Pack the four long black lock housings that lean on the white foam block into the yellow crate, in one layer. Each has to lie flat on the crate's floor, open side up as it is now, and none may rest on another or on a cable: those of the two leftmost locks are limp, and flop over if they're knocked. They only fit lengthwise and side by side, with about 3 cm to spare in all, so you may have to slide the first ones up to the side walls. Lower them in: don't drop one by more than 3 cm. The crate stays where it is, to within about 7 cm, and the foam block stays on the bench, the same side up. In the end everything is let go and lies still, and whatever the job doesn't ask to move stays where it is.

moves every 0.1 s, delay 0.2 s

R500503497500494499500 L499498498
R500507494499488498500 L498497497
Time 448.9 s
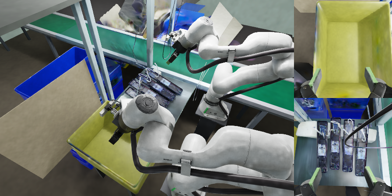C549 R540672480456586524547499588086e682630426 L468677348460589522548501588086e605631290

R499517486499473496500 L495493492501500502500
R499525479498460495500 L493489487502500502500
R497534473498449493500 L489483479503499504500
R495539470499443492500 L487478473503499505500
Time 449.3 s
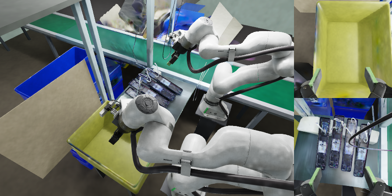C549 R541675479455587519534497594086e683630431 L467677347460589522548500588086e605631290

R493544471501441491500 L485475467503499506500
R491547475503440491500 L485473463503499507500
R488551480506440490500 L485473459503499508500
R485554483508440490500 L485473456503499508500
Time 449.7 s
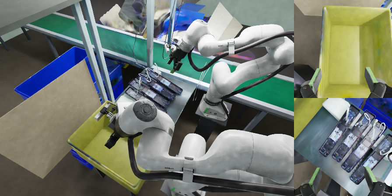C549 R540686470458590493479498598086e684627449 L464672341457587525547498588086e606632290

R480555487511441491500 L486475452503498508500
R474555492513442491500 L486476449503498508500
R467555496517443491500 L487479447503497508500
R463556499520443492500 L489480446503497507500
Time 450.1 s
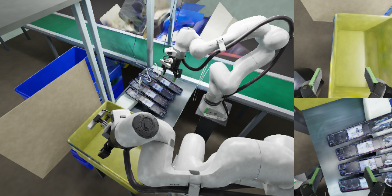C549 R539702463475594478427496568086e672619465 L460666329451583527545497589086e607634290

R458557501524444493500 L490484445503497507500
R456558503526445494500 L491486445503497507500
R453557503528445497500 L493489447502497506500
R452556503529445499500 L494491449502497506500
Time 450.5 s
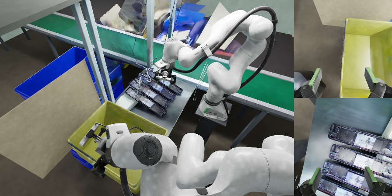C549 R531719460491599486401493516086e648609469 L456661313445578529542496591086e609635290

R450554502529446503500 L496494453501498505500
R450552499528446506500 L497496456501498505500
R451548495525448508500 L497497461501498504500
R453544492521450508500 L498498466501498504500
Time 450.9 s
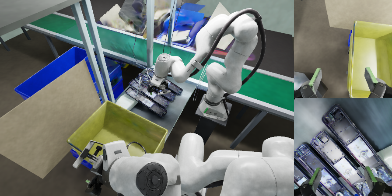C549 R519735459490599510408495460086e624605461 L454660299441575530539494592086e609637289

R462534494515461506500 L498498474500498503500
R469525497510471505500 L499498480
R477514501506484503500 L499498486
R483506502503492502500 L499498490
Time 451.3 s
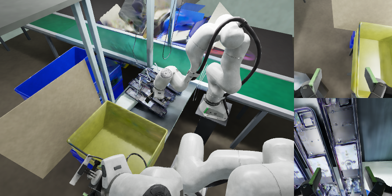C549 R509747456474594522437501422086e607606453 L454660290439573530538493592086e610637288

R487501502501497502500 L499498492
R490499502 L499498493
R492498502 L499498493
R493499503 L499498494
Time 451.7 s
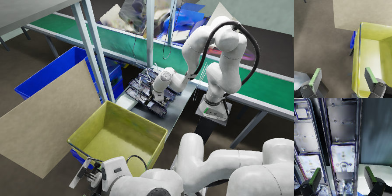C549 R506750456471593522445503417086e601608451 L454660289438573530537493593086e610638288

R494500503 L499499496
R496500502 L499499498
R498501501
hold
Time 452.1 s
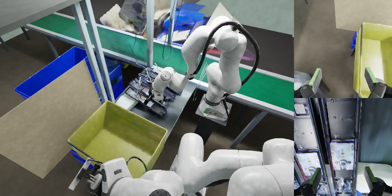C549 R504749457470593522446502416086e601608451 L454659287437572529537495593086e610638288

hold
hold
hold
hold
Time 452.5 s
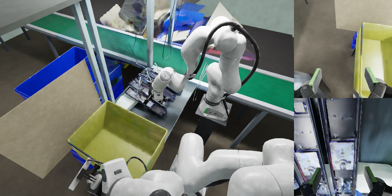C549 R504750457470593522446502416086e600609450 L454659287437572529537495593086e610638288

R498506500499499500500
R495513501499498501500
R493520503
R491526505499498501500
R490526506
R490525506
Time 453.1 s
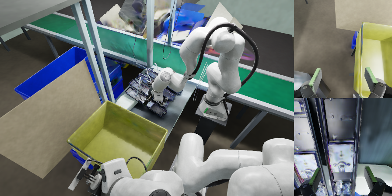C549 R503752457468593520448501415086e597610449 L454659287437572529537495593086e610637288

R491519505
R492513504
R493507502
R495503501
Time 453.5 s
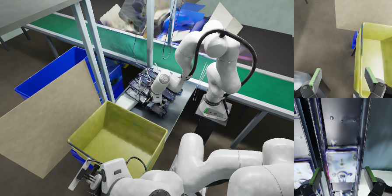C549 R502759458468593519448500414086e589613447 L454659287437572529537495593086e610637288

R496500501
R497499501
R498499501
R498499501
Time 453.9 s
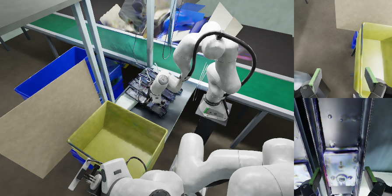C549 R501761459468593519448500414086e587615446 L454659287437572529537495593086e610637288

R499500500500500500460
R499500500500500500460
R500500499500500500460
R500500499500500500460
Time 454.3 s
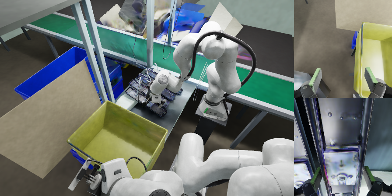C549 R500761459468593519448500414078e587615446 L454659287437572529537495593086e610637288

R500500499500500500460
R500500499500500500460
R500492498
R499484498
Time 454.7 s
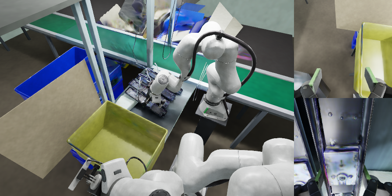C549 R500761459468593519448500414072e587615446 L454659287437572529537495593086e610637288

R497461490
R495439482
R491418468
R490403460499499500490
R488400453498498499490
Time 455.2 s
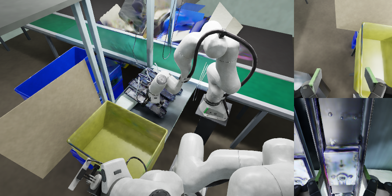C549 R498757456470593520447501415072e591613447 L454659287437572529537495593086e610637288

R485402450497497497490
R480410446496496494490
R476417443495496492490
R470426440494496491490
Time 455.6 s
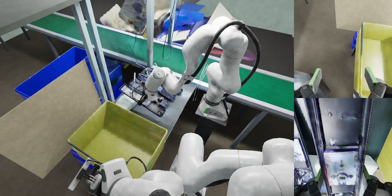C549 R493734442471594519447501415072e604607448 L454659287437572529537495593086e610637288

R465432437494496490490
R460441433494496491490
R456450429495497491490
R453460425496497492490
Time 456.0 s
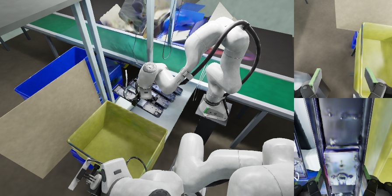C549 R486716425478597514449501414072e605607445 L454659287437572529537495593086e610637288

R452467423496498493490
R451473422496499494490
R452476422496500494490
R455481422497501495490
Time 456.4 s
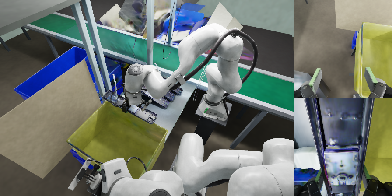C549 R474708404484598511450502413072e594613437 L454659287437572529537495593086e610637288

R458485421497501496490
R463490420496501497490
R467494419496501497490
R473495423495501498490
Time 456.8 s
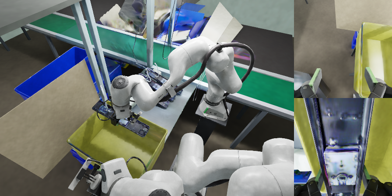C549 R463708383487599511450503414072e579625426 L454659287437572529537495593086e610637288

R476494427495501499490
R477486438494501501490
R478476448493500502490
R478461461492500504490
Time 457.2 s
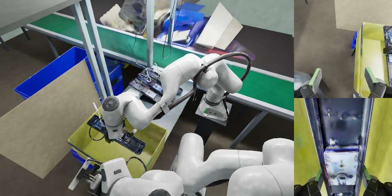C549 R458718363491599513449507414072e568643415 L454659287437572529537495593086e610637288

R477447469491500506490
R476431475489500508490
R483431484490500506490
R494449493493500502490
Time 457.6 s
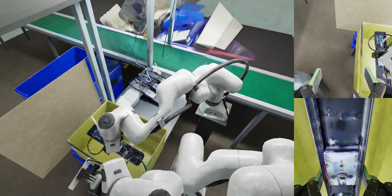C549 R456726354492599514449508415072e562661409 L454659287437572529537495593086e610637288

R499468497495500499490
R500479499495499498490
R500482499496499498490
R499479500496499499490
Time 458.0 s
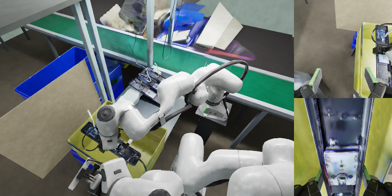C549 R453716351487599510448502415072e561665408 L454659287437572529537495593086e610637288

R497478500497499500490
R498482500
R499489499
R500497499
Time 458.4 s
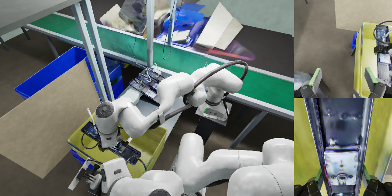C549 R453713351489599507448500415072e560667409 L454659287437572529537495593086e610637288

hold
R500503500
R500503500
hold
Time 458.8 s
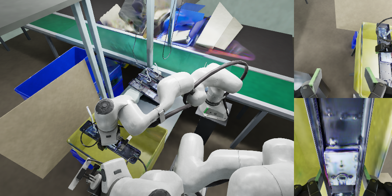C549 R453710351488599506449499414072e560667409 L454659287437572529537495593086e610637288

hold
hold
hold
hold
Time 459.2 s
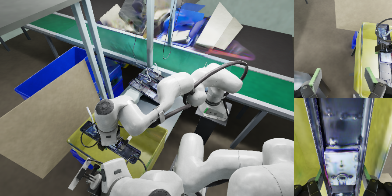C549 R453711351488599506449499414072e560667409 L454659287437572529537495593086e610637288

hold
R499498499
R499498499
R499498499
R500498500
R500498500
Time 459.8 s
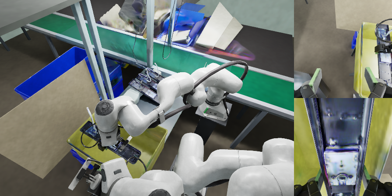C549 R453711351488599506449499414072e560667409 L454659287437572529537495593086e610637288

R500498500
hold
hold
hold
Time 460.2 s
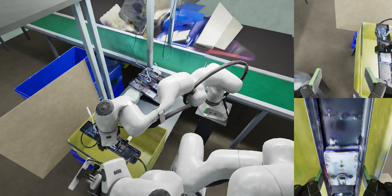C549 R453711351488599506449499414072e560667409 L454659287437572529537495593086e610637288

hold
hold
hold
hold
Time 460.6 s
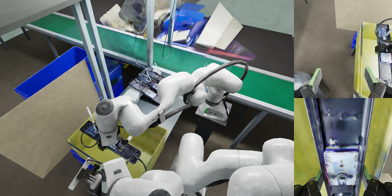C549 R453711351488599506449499414072e560666409 L454659287437572529537495593086e610637288

hold
R499514500
R498526500
R499527500e508470504
R499545501e509467505
R502557502e508470505
R505568504e505479503
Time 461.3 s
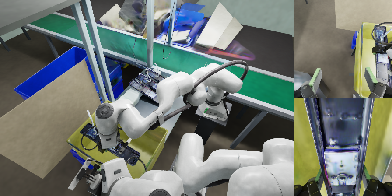C549 R451717350488599506449499414072e561665409 L454659287437572529537495593086e610637288

R507575504e502490502
R507577504e500500500
R506575503e497510499
R504569500
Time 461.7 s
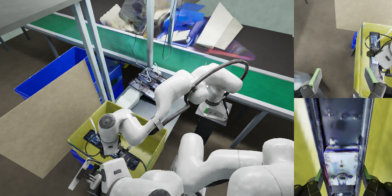C549 R451738350488599506448499414072e561663409 L454659287437572529537495593086e610637288

R501564499
R499555498
R498547497
R497536497
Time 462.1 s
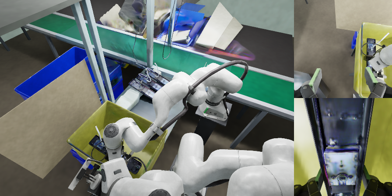C549 R453758352490599506448500415072e560667409 L454659287437572529537495593086e610637288

R496528496
R495517496
R495510496e497513501
R495507496e497511501
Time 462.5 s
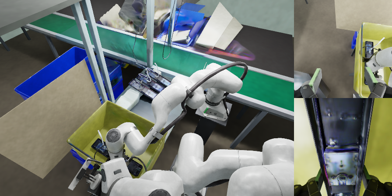C549 R454768352490599506448500415072e559671408 L454659287437572529537495593086e610637288

R495507496
R495507496
R495507496e497511501
R496506496e498509501
R497505497e498507501
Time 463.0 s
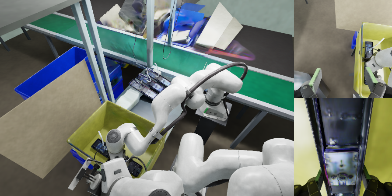C549 R453769352489599507448500414072e559672408 L454659287437572529537495593086e610637288

R498505499
R500505500
R501505500e500500500
R502504501
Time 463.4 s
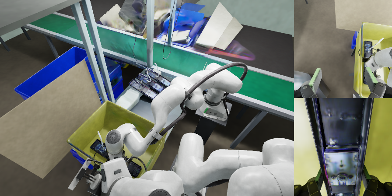C549 R452769351488599506448499414072e559675409 L454659287437572529537495593086e610637288

R502504501e500497500
R502504501
R502504501
R502505501500499500514
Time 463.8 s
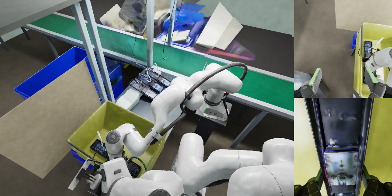C549 R452769351488599507448500414072e559675409 L454659287437572529537495593086e610637288

R502505501500499500514
R502495501500500500514
R502484501500500500507
R504457505501501502500
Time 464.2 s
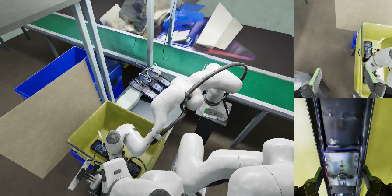C549 R452770351488599507448500414082e559675409 L454659287437572529537495593086e610637288

R507433511502502502500
R516415523504503503500
R526407535506503503500
R538410549509504504500
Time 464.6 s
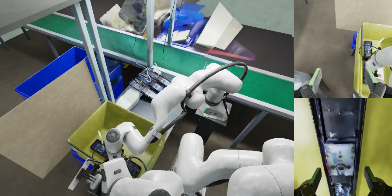C549 R450762351485599507448498415086e560670409 L454659287437572529537495593086e610637288

R546416560511504504500
R553424569510504503500
R557430574509504503500
R560437580507504503500
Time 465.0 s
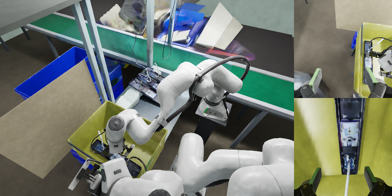C549 R453736360479597514446501416086e567648413 L454659287437572529537495593086e610637288

R562442583506503503500
R565453586504502502500
R567463589502501502500
R569478591
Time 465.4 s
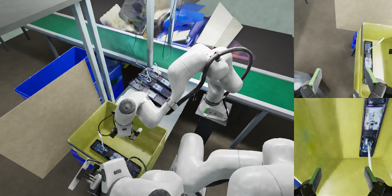C549 R462717379475594524444506418086e580627421 L454659287437572529537495593086e610637288

R570490593
R570504593498500500500
R570514592
R569523589497498500500
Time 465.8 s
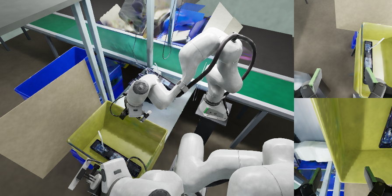C549 R474709403473592528442508419086e595613434 L454659287437572529537495593086e610637288

R569528586496498500500
R567533582495497500500
R565537579495497499500
R562541576495496499500e544493531
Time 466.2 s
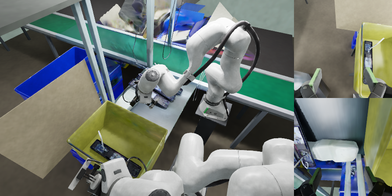C549 R487714430473591530441509419086e607607446 L454659287437572529537495593086e610637288

R558545574495496499500e535496525
R553548572495495500500
R549551569495495500500
R541555562495496500500
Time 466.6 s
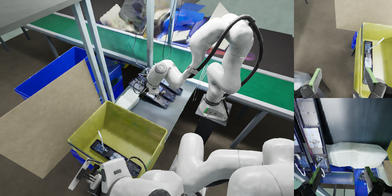C549 R499726455472591529443509418086e614605453 L454659287437572529537495593086e610637288

R534560555495496500500
R522554536495497500500
R514547520495499500500
R509531505495500500500
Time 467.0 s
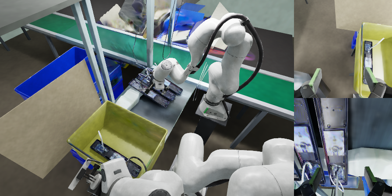C549 R507740477470591527447508416086e611606457 L454659287437572529537495593086e610637288

R506517498496501500500
R505507496497501501500
R506502496497502501500
R508501495497502501500
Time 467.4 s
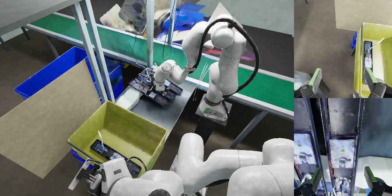C549 R508749481471592525449507414086e602608457 L454659287437572529537495593086e610637288

R509501494496502501500
R509502495497501501500
R509502496497501500500
R508500497
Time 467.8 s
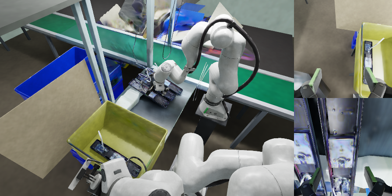C549 R508750481470592525448506415086e601608457 L454659287437572529537495593086e610637288

R505499497
R502497497
R501496498
R500497499
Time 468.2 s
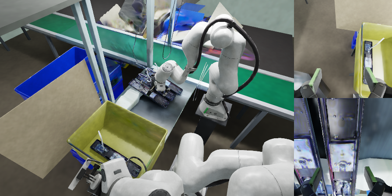C549 R510751480470593523448505415086e601608457 L454659287437572529537495593086e610637288

R501498500
hold
hold
hold
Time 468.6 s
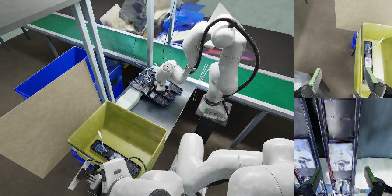C549 R510750479470593523447503415086e602608457 L454659287437572529537495593086e610637288

hold
hold
R498507503
R496513505502501500500
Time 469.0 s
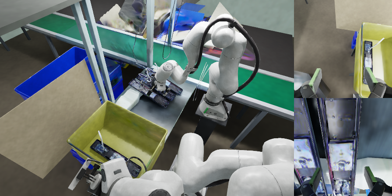C549 R510750479470593523448504415086e602608457 L454659287437572529537495593086e610637288

R494520507
R490527507
R486529507
R484529506
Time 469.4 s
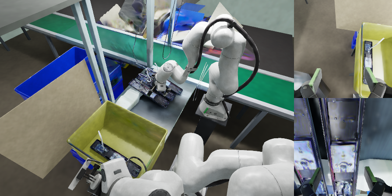C549 R511751480471593524447505415086e601608457 L454659287437572529537495593086e610637288

R484526505
R486521504
R488516502
R490512501
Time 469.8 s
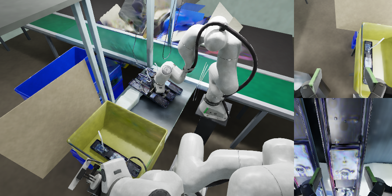C549 R509757482471592525446506416086e594611456 L454659287437572529537495593086e610637288

R492509500
R493508499
R493508499
R493508499
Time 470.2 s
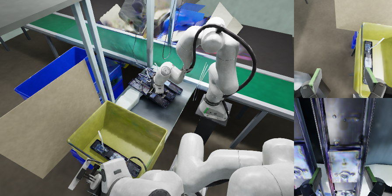C549 R508759483471592525446506416086e591613456 L454659287437572529537495593086e610637288

R494508500500499501460
R496506500500500501460
R497504500500500500460
R499501501500501500460
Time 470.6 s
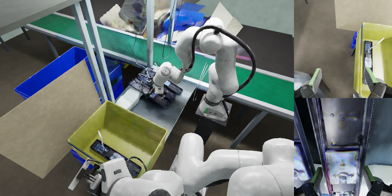C549 R507760483470592525447505415077e589614455 L454659287437572529537495593086e610637288

R499501501500500500460
R499501501500500500460
hold
hold
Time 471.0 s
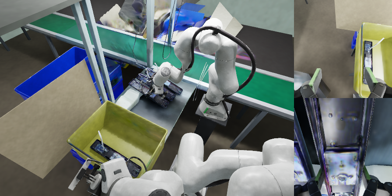C549 R507760482470592524447505415072e588614455 L454659287437572529537495593086e610637288

hold
R499494500
R499487499
R497467489
R495446479
R492428461
R492414447499499501490
R493410438498498500490
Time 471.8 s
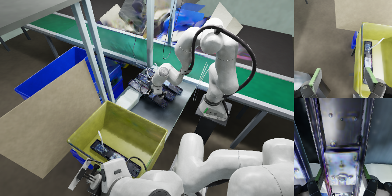C549 R504758479472593525446506416072e591613454 L454659287437572529537495593086e610637288

R495413432496498499490
R493420429495497496490
R488426430494497495490
R481431429492496493490
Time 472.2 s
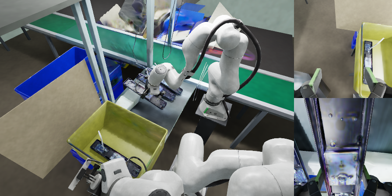C549 R498739461472593523446505416072e605607452 L454659287437572529537495593086e610637288

R476435428491496492490
R472441426492496492490
R469446424492496492490
R467454421493497492490
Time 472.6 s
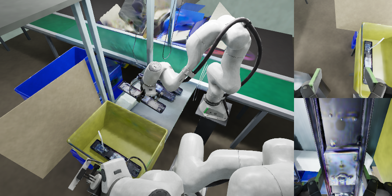C549 R493724439478596517447502415072e609606449 L454659287437572529537495593086e610637288

R465460419493497492490
R463467416494497493490
R463471415495498494490
R463477413496499495490
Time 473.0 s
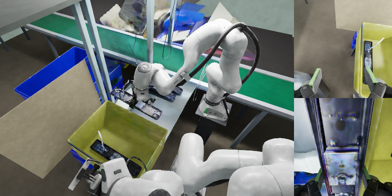C549 R483714417483598511448501415072e601609443 L454659287437572529537495593086e610637288

R464480413496500496490
R465484414496500496490e453535470
R467486416496500497490e454539470
R473484434496500497490
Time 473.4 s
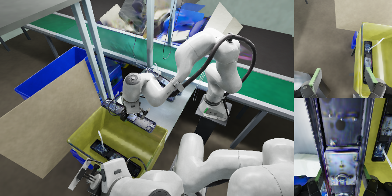C549 R473714392486598510448501414072e589616432 L454659287437572529537495593086e610637288

R478482453497500498490
R485477476
R491473490
R496470496
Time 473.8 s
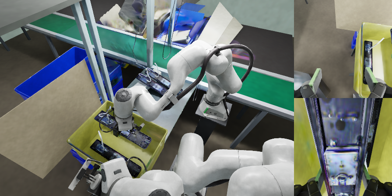C549 R466718372487599508448500415072e578626424 L454659287437572529537495593086e610637288

R500468499
R502472500
R505482501
R507492501
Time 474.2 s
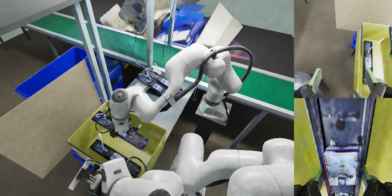C549 R463714370487599507447499415072e576629423 L454659287437572529537495593086e610637288

R508499501
R506503500
R505504500
R504503501
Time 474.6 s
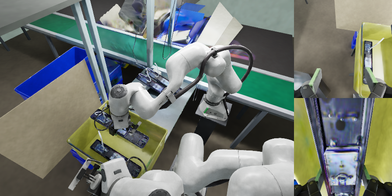C549 R463710371488599507448499415072e576628424 L454659287437572529537495593086e610637288

R503502501
hold
hold
hold
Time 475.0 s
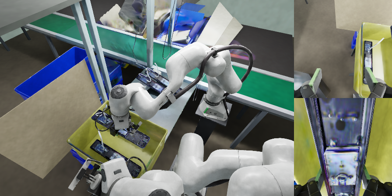C549 R465711371489599507448500414072e576628424 L454659287437572529537495593086e610637288

R498499499
R498500499
R498501499
hold
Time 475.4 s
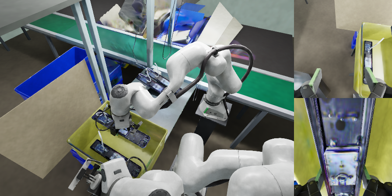C549 R465710371489599506448499414072e577627424 L454659287437572529537495593086e610637288

hold
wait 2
R499515501
R500529502
R501551504500499501490
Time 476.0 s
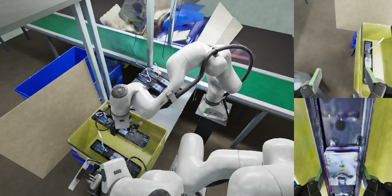C549 R465711371488599506448499414072e577627424 L454659287437572529537495593086e610637288

R501569504
R500580504501498500490
R499584503
R497583502
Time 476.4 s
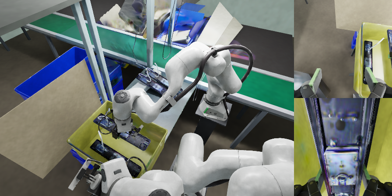C549 R466724371488599505449498414072e576629424 L454659287437572529537495593086e610637288

R495580501
R495572501
R494565501
R494554502e481528494
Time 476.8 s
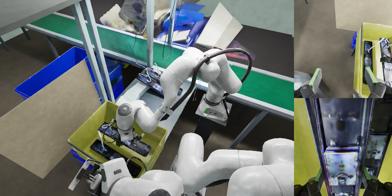C549 R467748371489599504450498413072e570635422 L454659287437572529537495593086e610637288

R494546501502501502490e484526496
R493535501502501502490
R494527499
R494517498
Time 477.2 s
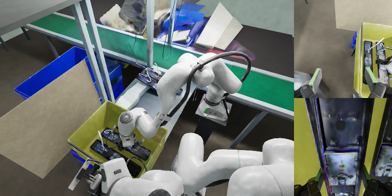C549 R467765372489599504451498413072e566642420 L454659287437572529537495593086e610637288

R494510497
R495507497
R495507498
R496511498502500501514
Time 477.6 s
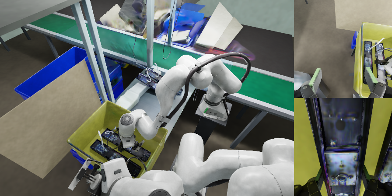C549 R466768372488599504450497413072e564645419 L454659287437572529537495593086e610637288

R498514499502500501514
R499509501495501504514
R502505503489501506507
R508503509485501507500
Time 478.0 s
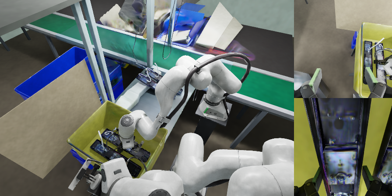C549 R465768371486599504450496413083e564645420 L454659287437572529537495593086e610637288

R515499513483501507500
R519500512488500504500
R523504511493499500500
R524508507497499498500
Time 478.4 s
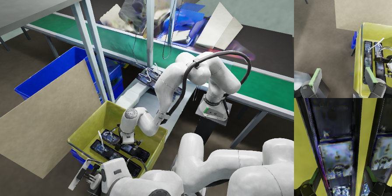C549 R460766372475596490450478416086e563643425 L454659287437572529537495593086e610637288

R523511504499499497500
R522513504500499496500
R520514505500499496500
R516511504500499497500
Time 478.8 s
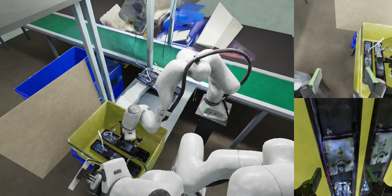C549 R461764373473595486451473417086e564640428 L454659287437572529537495593086e610637288

R511507503
R506503502
hold
hold
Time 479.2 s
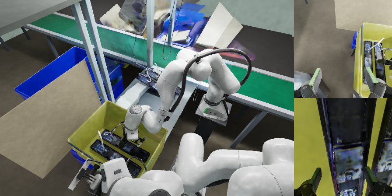C549 R466768374476596485451475417086e564639428 L454659287437572529537495593086e610637288

R498499499
R498500499
hold
hold
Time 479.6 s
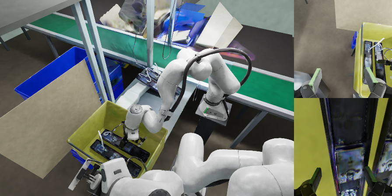C549 R466767374476596485451475417086e565639428 L454659287437572529537495593086e610637288

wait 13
R494501492
R489500484
R485500476
R483501473
R482502472
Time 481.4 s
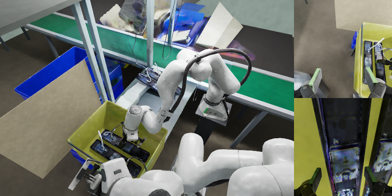C549 R465766371475596485452474416086e564640427 L454659287437572529537495593086e610637288

R480503471
R478503469
R477503468
R476503467499502501500
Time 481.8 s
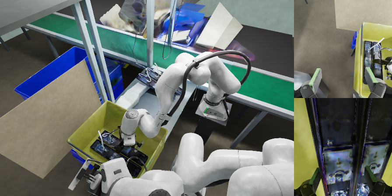C549 R461766364476596485452475416086e563644424 L454659287437572529537495593086e610637288

R475502464498502502500
R474502461498502502500
R474502461498502502500
R478503469498502502500
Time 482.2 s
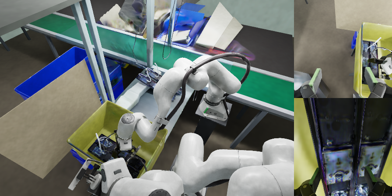C549 R457766357477596486452476416086e561650420 L454659287437572529537495593086e610637288

R483502478498502502500
R487502486498502502500
R490501489498502501500
R491501489498502502500
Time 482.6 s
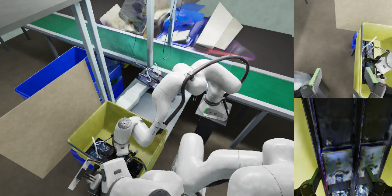C549 R453767351476596486452476416086e560655417 L454659287437572529537495593086e610637288

R491501489498502502500
R491501489497502502500
R491501489497502502500
R497492497498502502500
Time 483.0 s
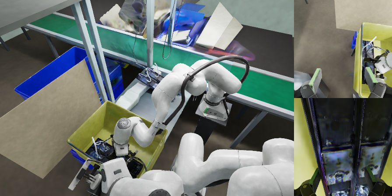C549 R453767351477596486452476416086e560655417 L454659287437572529537495593086e610637288

R503484504499503502500
R508461511500506504500
R512439517501509507500
R520423524502514513500
R529418530502519518500
R540426538503522520500
R548437543502523520500
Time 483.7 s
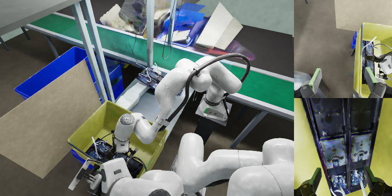C549 R452753352467594488447471420086e566646416 L454659287437572529537495593086e610637288

R555442549502522517500
R558444553502521514500
R562445558503519509500
R564445561504518506500
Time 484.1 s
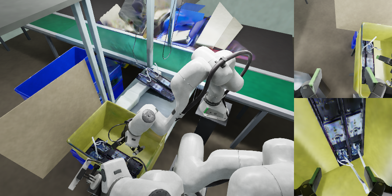C549 R460732360446584501439462430086e584628414 L454659287437572529537495593086e610637288

R567448566505516501500
R568450568505513499500e549455580
R568455571505509496500
R567459574504507495500
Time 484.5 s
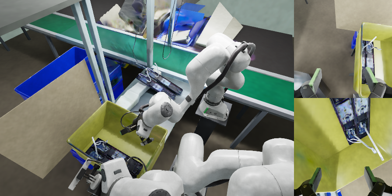C549 R474715374441579516431461439086e600615422 L454659287437572529537495593086e610637288

R567466576504503493500
R566473578504500492500
R565483581503496491500
R563490583503494491500
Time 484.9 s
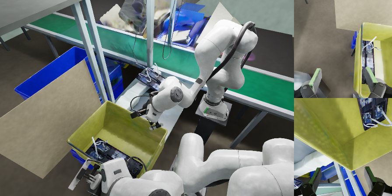C549 R489703393447581525424468443086e611606444 L454659287437572529537495593086e610637288

R560500584502491490500e558509588
R557506584501489490500e561517583
R553514584501487490500
R551518582501486491500
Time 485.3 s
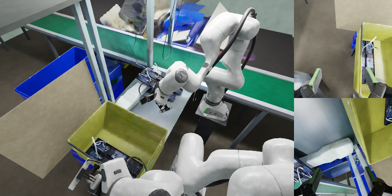C549 R503700416456586526423479440086e623606466 L454659287437572529537495593086e610637288

R547524580501485491500
R544529579500484492500
R539534577500484493500
R534537574500484494500
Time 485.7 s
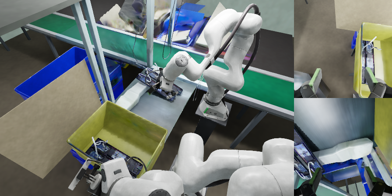C549 R515706442464591523428489431086e637611483 L454659287437572529537495593086e610637288

R527541569501484496500
R521545564501484498500
R516550561502486499500
R513553559503489500500e502498496
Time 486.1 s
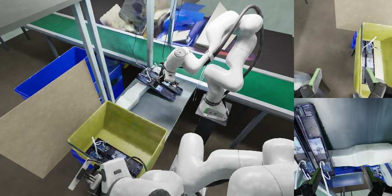C549 R523717467470593520437497423086e648618493 L454659287437572529537495593086e610637288

R509556554504491500500e481488489
R506560552505493500500
R502559541505495500500
R496555533505496499500
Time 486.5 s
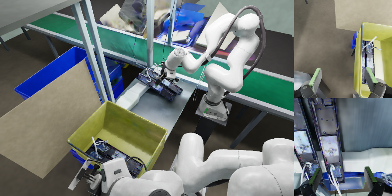C549 R526732487469593519444498417086e649620494 L454659287437572529537495593086e610637288

R491540519505497500500
R489526509505498500500
R491513501504498501500
R495506496
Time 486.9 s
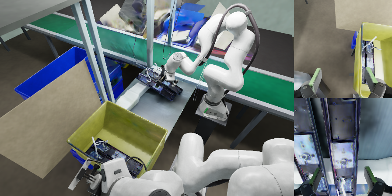C549 R527747498470593520446501416086e635615492 L454659287437572529537495593086e610637288

R499504494
R501503493
R501504492
R501503490
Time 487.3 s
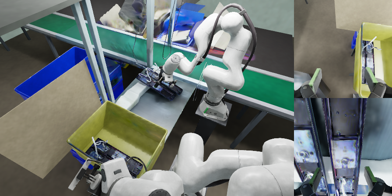C549 R525749500471593523447504416086e628613490 L454659287437572529537495593086e610637288

R501503491
R502503492
R503503495
R503502497
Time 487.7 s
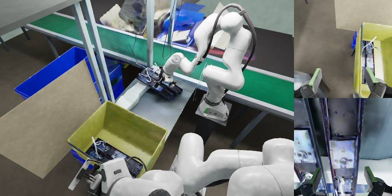C549 R525749499469592522447503415086e628613490 L454659287437572529537495593086e610637288

R502501499
hold
hold
hold
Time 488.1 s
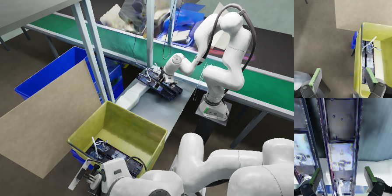C549 R525750498469592522448502415086e627613490 L454659287437572529537495593086e610637288

R498506502
R497512503
R494518505
R489520506
R486519505
R486519504
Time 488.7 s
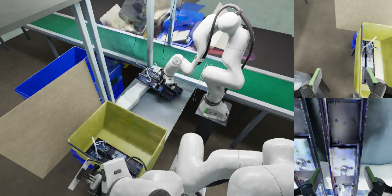C549 R526754499469593522448503415086e625614492 L454659287437572529537495593086e610637288

R487516503
R489513502
R490509501
R492506500
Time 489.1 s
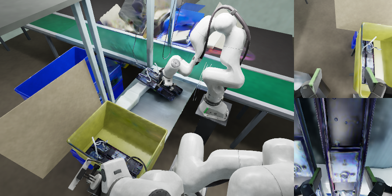C549 R524758500469592523448504415086e622618496 L454659287437572529537495593086e610637288

R493505501
R494504501
R494504501
R495503500
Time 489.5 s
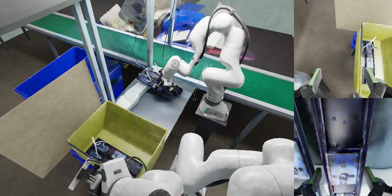C549 R524759500469592522448503415086e622620500 L454659287437572529537495593086e610637288

R496503500499499500460
R498502499499499500460
R499501500500499500460
R500500501500499499460
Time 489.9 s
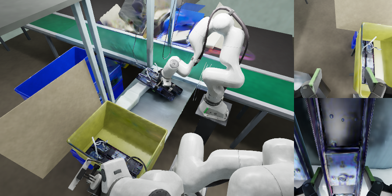C549 R522760500469592522447502415077e622622502 L454659287437572529537495593086e610637288

R500500501501499499460
R500500501501499499460
R500492499
R499484498
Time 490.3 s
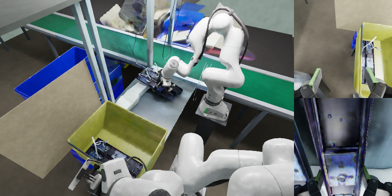C549 R522760500469592522447502415072e622622503 L454659287437572529537495593086e610637288

R496469486
R492454475
R487444460
R485443451504499498490
R485450440504499496490
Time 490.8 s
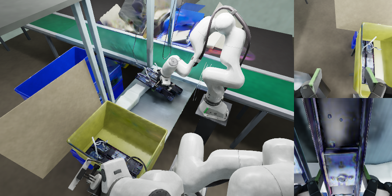C549 R519753495468593519447499415072e624620500 L454659287437572529537495593086e610637288

R484456433504499495490
R480458428503500495490
R476458427502501496490
R470456427502502495490
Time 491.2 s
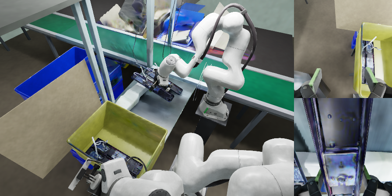C549 R514738477470593520447501415072e626613490 L454659287437572529537495593086e610637288

R465454426501504494490
R462454425501505493490
R460454425502505493490
R459455424502503494490
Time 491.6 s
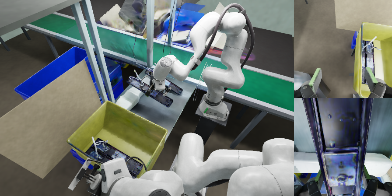C549 R507727454476595518445502416072e619611484 L454659287437572529537495593086e610637288

R458457425502501495490
R458461428502499497490e481487389
R459463431502498499490e492493373
R456468431503497500490
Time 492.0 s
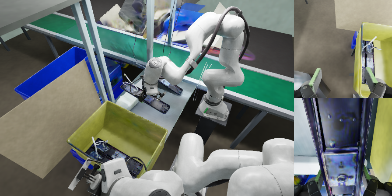C549 R498716431485598513443502418072e610608470 L454659287437572529537495593086e610637288

R454473429504496501490
R448482426505495502490e485530369
R445495423505495501490e471541386
R446512425504496499490
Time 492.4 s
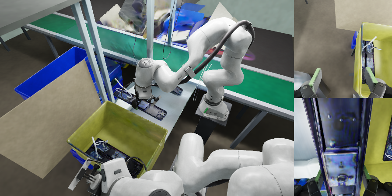C549 R489706409487599505445497417072e607608442 L454659287437572529537495593086e610637288

R446523430502497497490
R453526446502498497490
R460525460502498497490
R472521478502499497490
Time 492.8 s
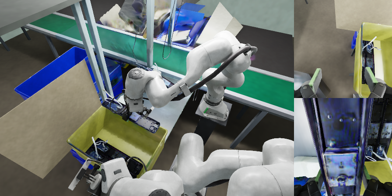C549 R477704386485599505448496415072e601616418 L454659287437572529537495593086e610637288

R481517489501500497490
R487513496
R490512498e485510497
R492512499
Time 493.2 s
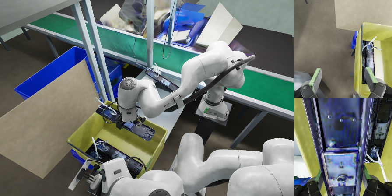C549 R471707379486599507449499414072e594624409 L454659287437572529537495593086e610637288

R493513499
R494512501
R495510499
R497506498
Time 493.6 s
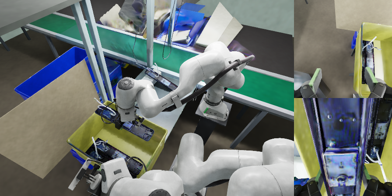C549 R470708379488599506449499414072e592625409 L454659287437572529537495593086e610637288

R499502497
R501499498
R501498499
R502498501
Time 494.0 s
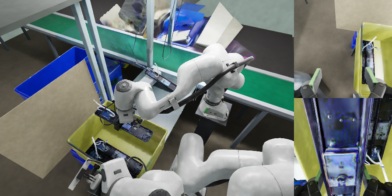C549 R469711378488599506449500414072e590627408 L454659287437572529537495593086e610637288

R502498502
R502499502
R502499502
R502513501
R503528500
R503551499500501501490
R502571498
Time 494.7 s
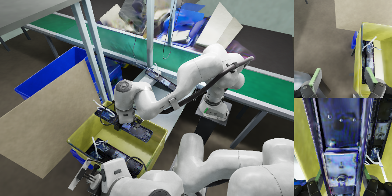C549 R469711378489599506449500414072e590627408 L454659287437572529537495593086e610637288

R500583499
R499588500e483522488
R497586502e480525490
R496582503
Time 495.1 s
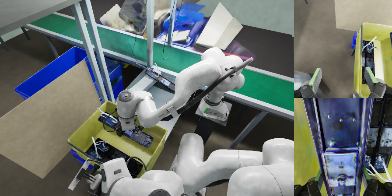C549 R470729377489599506448500415072e589631405 L454659287437572529537495593086e610637288

R496572504
R497565503
R498555501
R498547501
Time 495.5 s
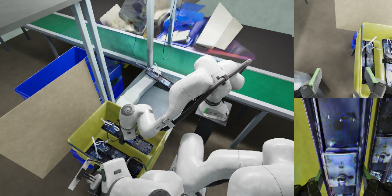C549 R470753377489599507448500415072e582639402 L454659287437572529537495593086e610637288

R498536501e488515499
R496527501e490511501
R496516501
R495509502
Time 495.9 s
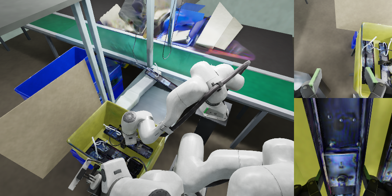C549 R471767377489599506448500415072e579645399 L454659287437572529537495593086e610637288

R496505502
R497504502
R499508503500499502514
R501512504501499502514
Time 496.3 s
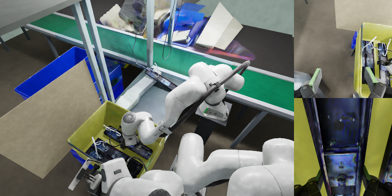C549 R470769377489599505447499415072e578646400 L454659287437572529537495593086e610637288

R501508505507499498514
R504505506514499493507
R506502507520500488500
R503501507524500487500
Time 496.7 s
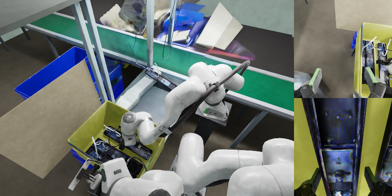C549 R469767376488599506449499414086e577647400 L454659287437572529537495593086e610637288

R501508507519501491500
R499515507514501496500
R500521510510501498500
R502522513508501499500
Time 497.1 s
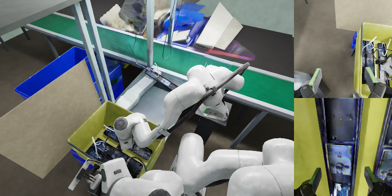C549 R469762375499598519451516415086e575651399 L454659287437572529537495593086e610637288

R504520513507501499500
R505518513507502499500
R504515510505501499500
R503510506504501500500
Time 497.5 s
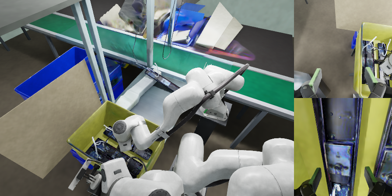C549 R469764376500597523451520415086e574655398 L454659287437572529537495593086e610637288

R501504502
hold
R501497499
R502497499
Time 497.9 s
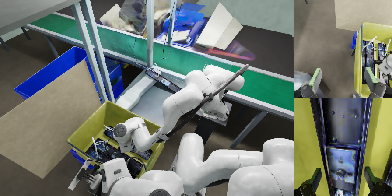C549 R469768378500596527450524417086e574657397 L454659287437572529537495593086e610637288

R502499499
R502500500
R502500500
hold
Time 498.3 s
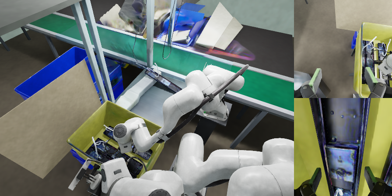C549 R469767378500596528450524417086e574657396 L454659287437572529537495593086e610637288

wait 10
R504498505500500499493
R508496510501500498493
R511495515502500498489
R513494518503499498494
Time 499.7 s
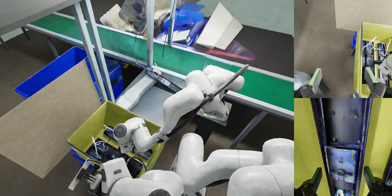C549 R470767378501596528450524417081e574657396 L454659287437572529537495593086e610637288

R514494522504499497488
R515495525505499497493
R515495526505499497488
R516496527505498497494
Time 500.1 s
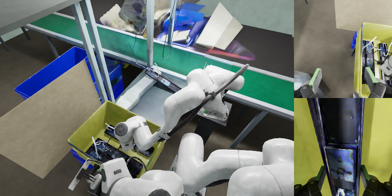C549 R472766381502596529449526418068e576654396 L454659287437572529537495593086e610637288

R516496527505498496489
R516497527504498496494
R512497521503498497493
R509497516502498498500
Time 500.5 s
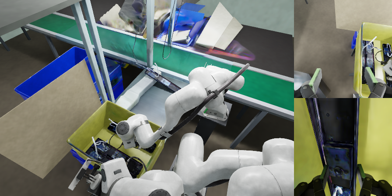C549 R476766387504594533449530419056e577652396 L454659287437572529537495593086e610637288

R505497510502498498500
R504497509502498498500
R504497509502498498500e500494504
R504497509502498498500e500494504
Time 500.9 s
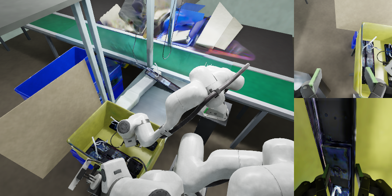C549 R477766389505594534449532420052e578651397 L454659287437572529537495593086e610637288

R504497509502498498500
R504497509
R504497509
R504497509
R501490502500499499500
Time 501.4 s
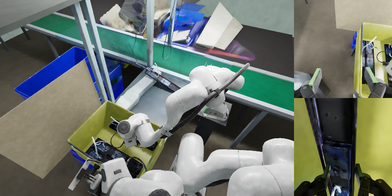C549 R477766389504594535450532419052e578650397 L454659287437572529537495593086e610637288

R498483496499499500500
R494459489497498502500
R490437483495498504500
R488419478495498505500
R488410477496498506500
R490407481499498507500e514464520
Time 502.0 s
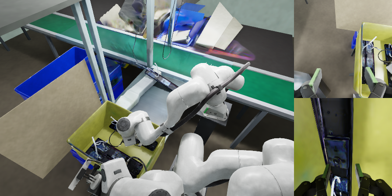C549 R475756386501595532450528418052e580646398 L454659287437572529537495593086e610637288

R492408486501498508500e514467520
R499413502502499507500
R507417516502499507500
R517430537502500505500
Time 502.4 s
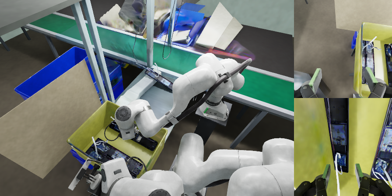C549 R472728382493595531450523417052e585634404 L454659287437572529537495593086e610637288

R527443554501500504500
R537463567499501503500e540445564
R543477572498501502500e541447577
R547493573496500502512
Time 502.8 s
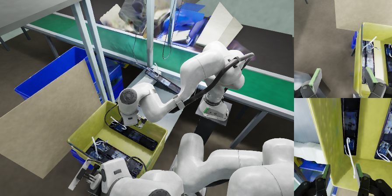C549 R474706393488593534448524418052e593623413 L454659287437572529537495593086e610637288

R549503570495498502512
R549513569494498503517
R548520568494498503508
R545525567493498503516
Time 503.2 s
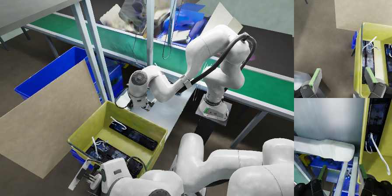C549 R485702417488592537446525420064e603610433 L454659287437572529537495593086e610637288

R542528567493497503508
R537529568493497503512
R534530568494498503505
R532529569493498504500
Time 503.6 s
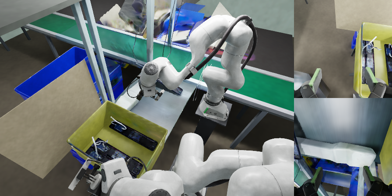C549 R498710441487592536446524419082e612606455 L454659287437572529537495593086e610637288

R530529569493499505500
R532528568493498506500e543508542
R535526567493498507500e547509537
R540525565493497507500
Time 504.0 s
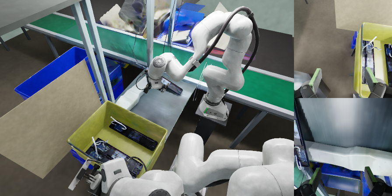C549 R509720464486593534446521419086e621606470 L454659287437572529537495593086e610637288

R544524563492496508500
R547523561492496509500
R550523558491495510500
R550525556491495511500
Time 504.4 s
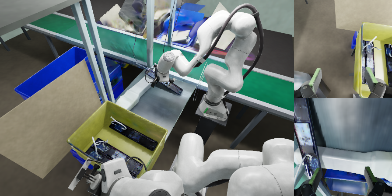C549 R522730486482594530445516418086e634609478 L454659287437572529537495593086e610637288

R549527555492496511500
R540531550493496510500
R530534546495497509500
R515529534497497506500
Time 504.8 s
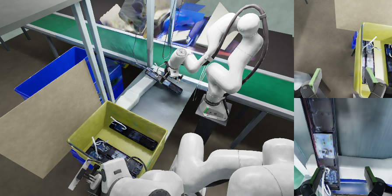C549 R538740504473594522446505416086e649613483 L454659287437572529537495593086e610637288

R504523526500498502500
R495511521503499500500e454487497
R491502519505499500500e461487493
R492498518505500500500
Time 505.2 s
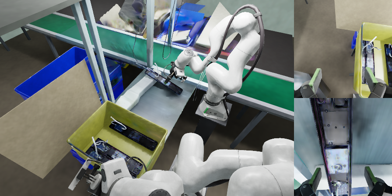C549 R546749510466593515448495415086e649615487 L454659287437572529537495593086e610637288

R495497518504500500500
R496496517503500500500
R495496516503501501500
R496496513
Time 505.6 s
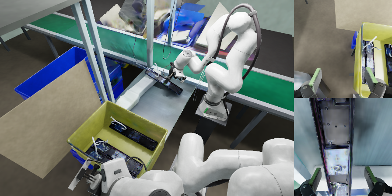C549 R545750511467593516449496414086e643613486 L454659287437572529537495593086e610637288

R497498508
R499499504
hold
hold
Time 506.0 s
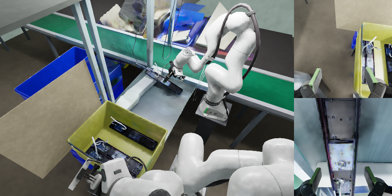C549 R544749514466592518448498415086e640612485 L454659287437572529537495593086e610637288

hold
hold
hold
R497506500
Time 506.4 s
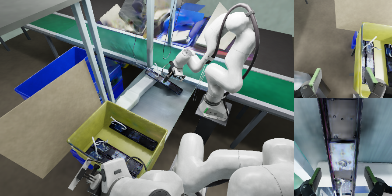C549 R544749515467592519448499415086e639612485 L454659287437572529537495593086e610637288

R495513502
R492519503
R488521504
R487521504
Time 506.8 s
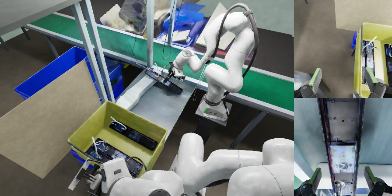C549 R544752515467592519448499415086e638613487 L454659287437572529537495593086e610637288

R487521504
R488517502498500502500
R490514501497500502500
R492509499497500502500
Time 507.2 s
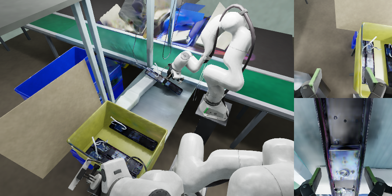C549 R542757517467592520448500414086e637617495 L454659287437572529537495593086e610637288

R493506499
R495504499
R495504499
R496503499
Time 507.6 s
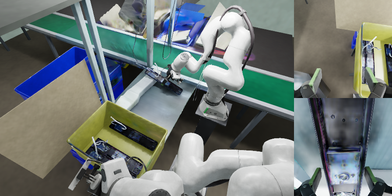C549 R541759517466592518448498415086e639621500 L454659287437572529537495593086e610637288

R496503499
R497503499500500500460
R497502499500500500460
R498501500500499500460
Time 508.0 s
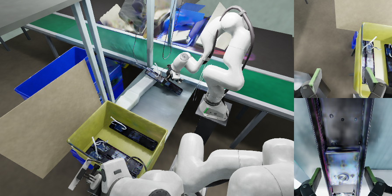C549 R540760517466592518448498415084e639622501 L454659287437572529537495593086e610637288

R499500500500499500460
R500500500500499500460
R500500500500499500460
R499493499
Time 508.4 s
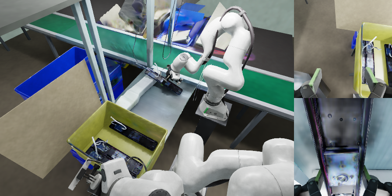C549 R540760517466592518448498415072e640623502 L454659287437572529537495593086e610637288

R498485498
R491472487
R485459475
R475453458500499500490
R472457447
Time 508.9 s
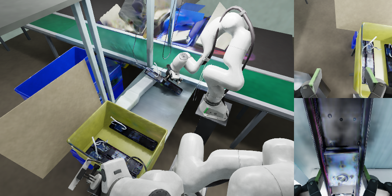C549 R538758515465592517448496415072e640621500 L454659287437572529537495593086e610637288

R470467436502499496490
R468474430501499495490e477480466
R467475428501500494490
R464472429500501495490
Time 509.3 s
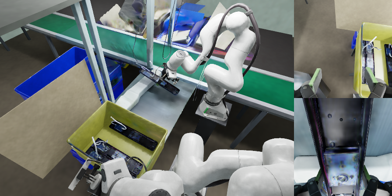C549 R528744499465592516449495414072e636614489 L454659287437572529537495593086e610637288

R461467428500502495490
R458462428500503495490
R457457428500504495490
R458456428500504494490
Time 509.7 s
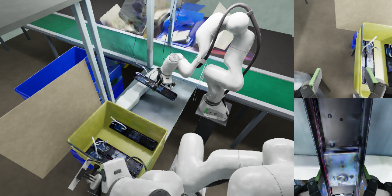C549 R518738477471594515450499414072e630611485 L454659287437572529537495593086e610637288

R459456427500504494490
R459458427501503494490
R458461427501502495490
R456463427502501496490
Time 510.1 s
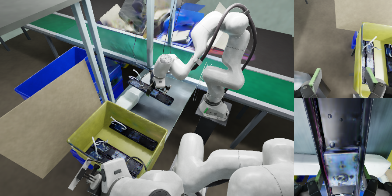C549 R507726455477596513447499415072e622610481 L454659287437572529537495593086e610637288

R455467427503501496490e466488407
R454469428503500497490e470492392
R452473428504500497490
R451477428505499498490
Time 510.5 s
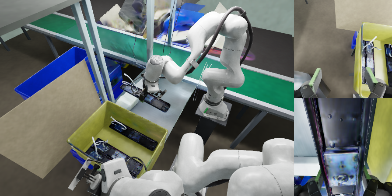C549 R498716432482598508446497416072e612607468 L454659287437572529537495593086e610637288

R450486425505499498490
R450492422505498498490e469532382
R449500420504498497490
R448506421504498497490
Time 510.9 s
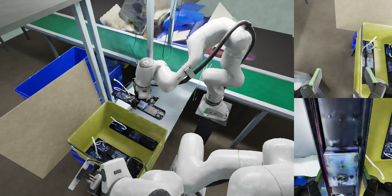C549 R488707410485599505447496416072e607608442 L454659287437572529537495593086e610637288

R447514424504499497490
R448520427503499497490
R455522443502499498490e451552453
R463523457502499498490e457545468
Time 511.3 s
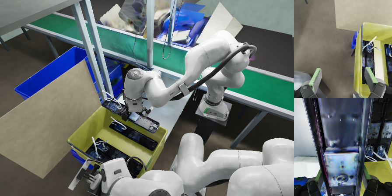C549 R477705386486599505448497415072e599616419 L454659287437572529537495593086e610637288

R474520477
R482516490500502497490
R488513496499503497490
R491512498499503497490
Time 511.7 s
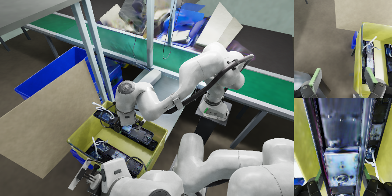C549 R469707373486599507451499413072e591626410 L454659287437572529537495593086e610637288

R493513497499503497490
R494515496499502497490
R494515497
R495512499
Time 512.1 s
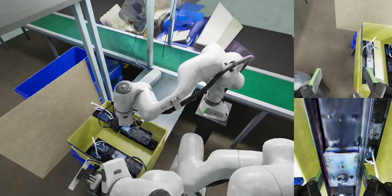C549 R467707373487599507450499413072e589627409 L454659287437572529537495593086e610637288

R497506500
hold
R501496499
R502495500
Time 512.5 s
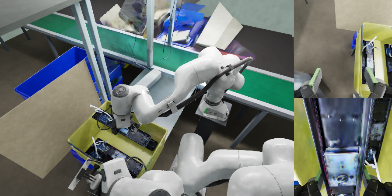C549 R466712373489599507449500414072e586630408 L454659287437572529537495593086e610637288

R502496500
R502498502
R503499502
R503499502
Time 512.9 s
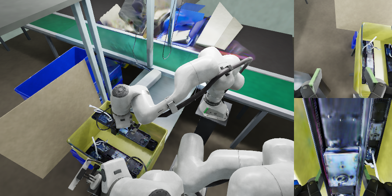C549 R465711372488599507449500414072e586630408 L454659287437572529537495593086e610637288

R503499501
R503499501
R503513501
R503526501
R502548501
R499565500
R497575499500498502490
R495579500501498503490e486521489
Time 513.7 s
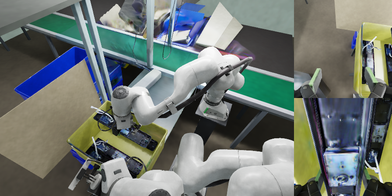C549 R467717373490599506448500415072e586631407 L454659287437572529537495593086e610637288

R494575501501497503490e484522491
R493570502501498502490
R493561503
R493556502
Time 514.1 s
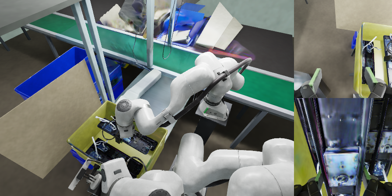C549 R468739372490599506448500414072e583636404 L454659287437572529537495593086e610637288

R493551501
R494549501500498502490
R494544501500498502490
R494541502500498502490
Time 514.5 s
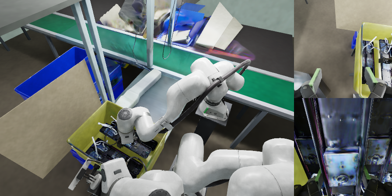C549 R468754372490599507448501415072e579642402 L454659287437572529537495593086e610637288

R494535502500498502490e488517499
R493531502500497502490e488515500
R493526502500497502490
R492521503501497502490
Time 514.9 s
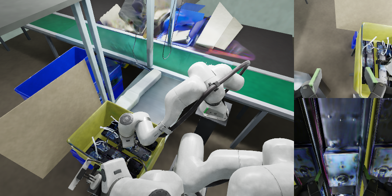C549 R468764372490599506448500415072e577647400 L454659287437572529537495593086e610637288

R492516503501497502490
R493512503501497502490
R493510503501497502490
R493508503502497502490
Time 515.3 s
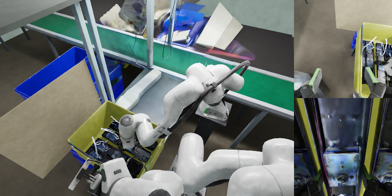C549 R468768372490599505447499415072e575648401 L454659287437572529537495593086e610637288

R493508503502497502490
R494508503502497502490
R494508503502497502490
R496507503
R498505503
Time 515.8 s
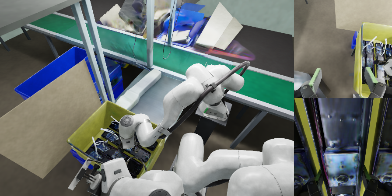C549 R467769372488599505448499415072e575649401 L454659287437572529537495593086e610637288

R500504503
R500504503
R501504503
R501504502
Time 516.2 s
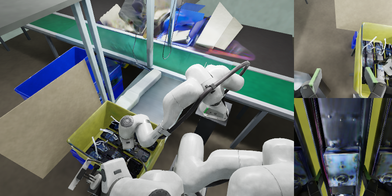C549 R466769372487599506450499414072e574650400 L454659287437572529537495593086e610637288

R501504502
R502504502
R502504502500501499514
R502504502500501499507
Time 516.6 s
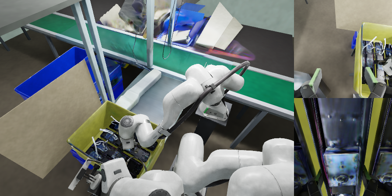C549 R466769372487599506450499413072e574650400 L454659287437572529537495593086e610637288

R502491502500501499507
R502478501
R504452498
R508430497
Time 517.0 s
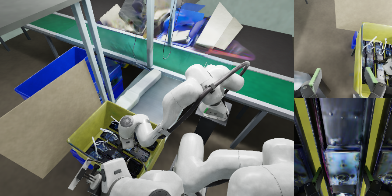C549 R465769373487599507450499413079e574649401 L454659287437572529537495593086e610637288

R515412496499502497500
R521404495499502497500e527446523
R525404495499503497500e528448525
R528407496499503496500
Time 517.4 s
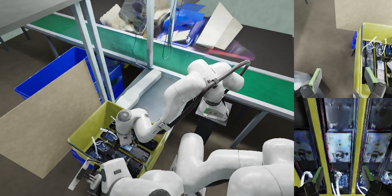C549 R462752373485599507452498413079e577643404 L454659287437572529537495593086e610637288

R529412495499503496500
R528415495499503496500
R525431495500503496500
R523445496500503496500
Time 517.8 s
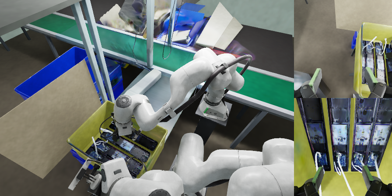C549 R464724371484599506452498413079e583631410 L454659287437572529537495593086e610637288

R519469497500503497500e510487510
R517486498500503497500e506492507
R516497498500502497500
R516501498500502496500
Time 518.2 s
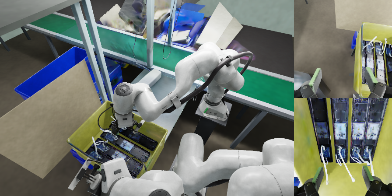C549 R466707371484599506451498413079e586626414 L454659287437572529537495593086e610637288

R516500498499502496500
R516500498499503496500
R514499498499502497500
R511498498499501498500
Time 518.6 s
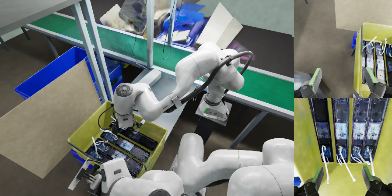C549 R467707371485599507451499413079e586626414 L454659287437572529537495593086e610637288

R507499499
R505500500
R503501501
hold
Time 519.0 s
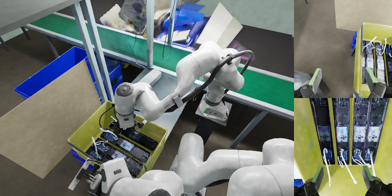C549 R470707370487599507450499414079e587625415 L454659287437572529537495593086e610637288

hold
hold
R498500498
R498500499
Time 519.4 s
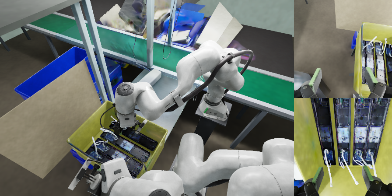C549 R471707371488599507449500414079e588624415 L454659287437572529537495593086e610637288

R497499499
R497499500
R497499500
R497499500
R497499500
R498500500
R498500500
hold
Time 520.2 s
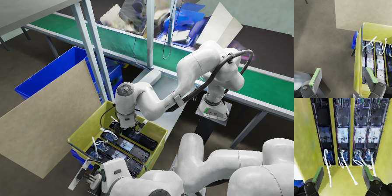C549 R471707370488599507450499414079e588624415 L454659287437572529537495593086e610637288

hold
hold
hold
hold
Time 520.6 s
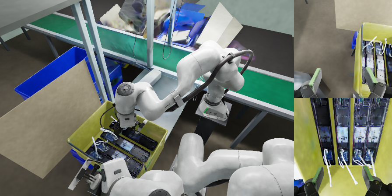C549 R470707370487599507449499414079e588624415 L454659287437572529537495593086e610637288

hold
hold
hold
hold
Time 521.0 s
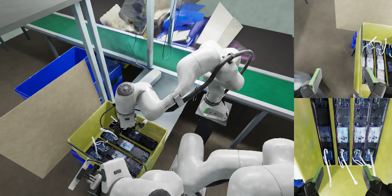C549 R470707370487599507450499414079e588624415 L454659287437572529537495593086e610637288

hold
hold
hold
hold
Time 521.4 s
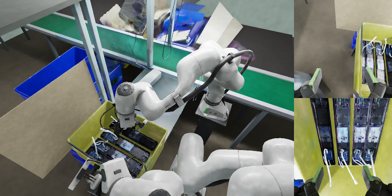C549 R470707370487599507450499414079e588624415 L454659287437572529537495593086e610637288

done
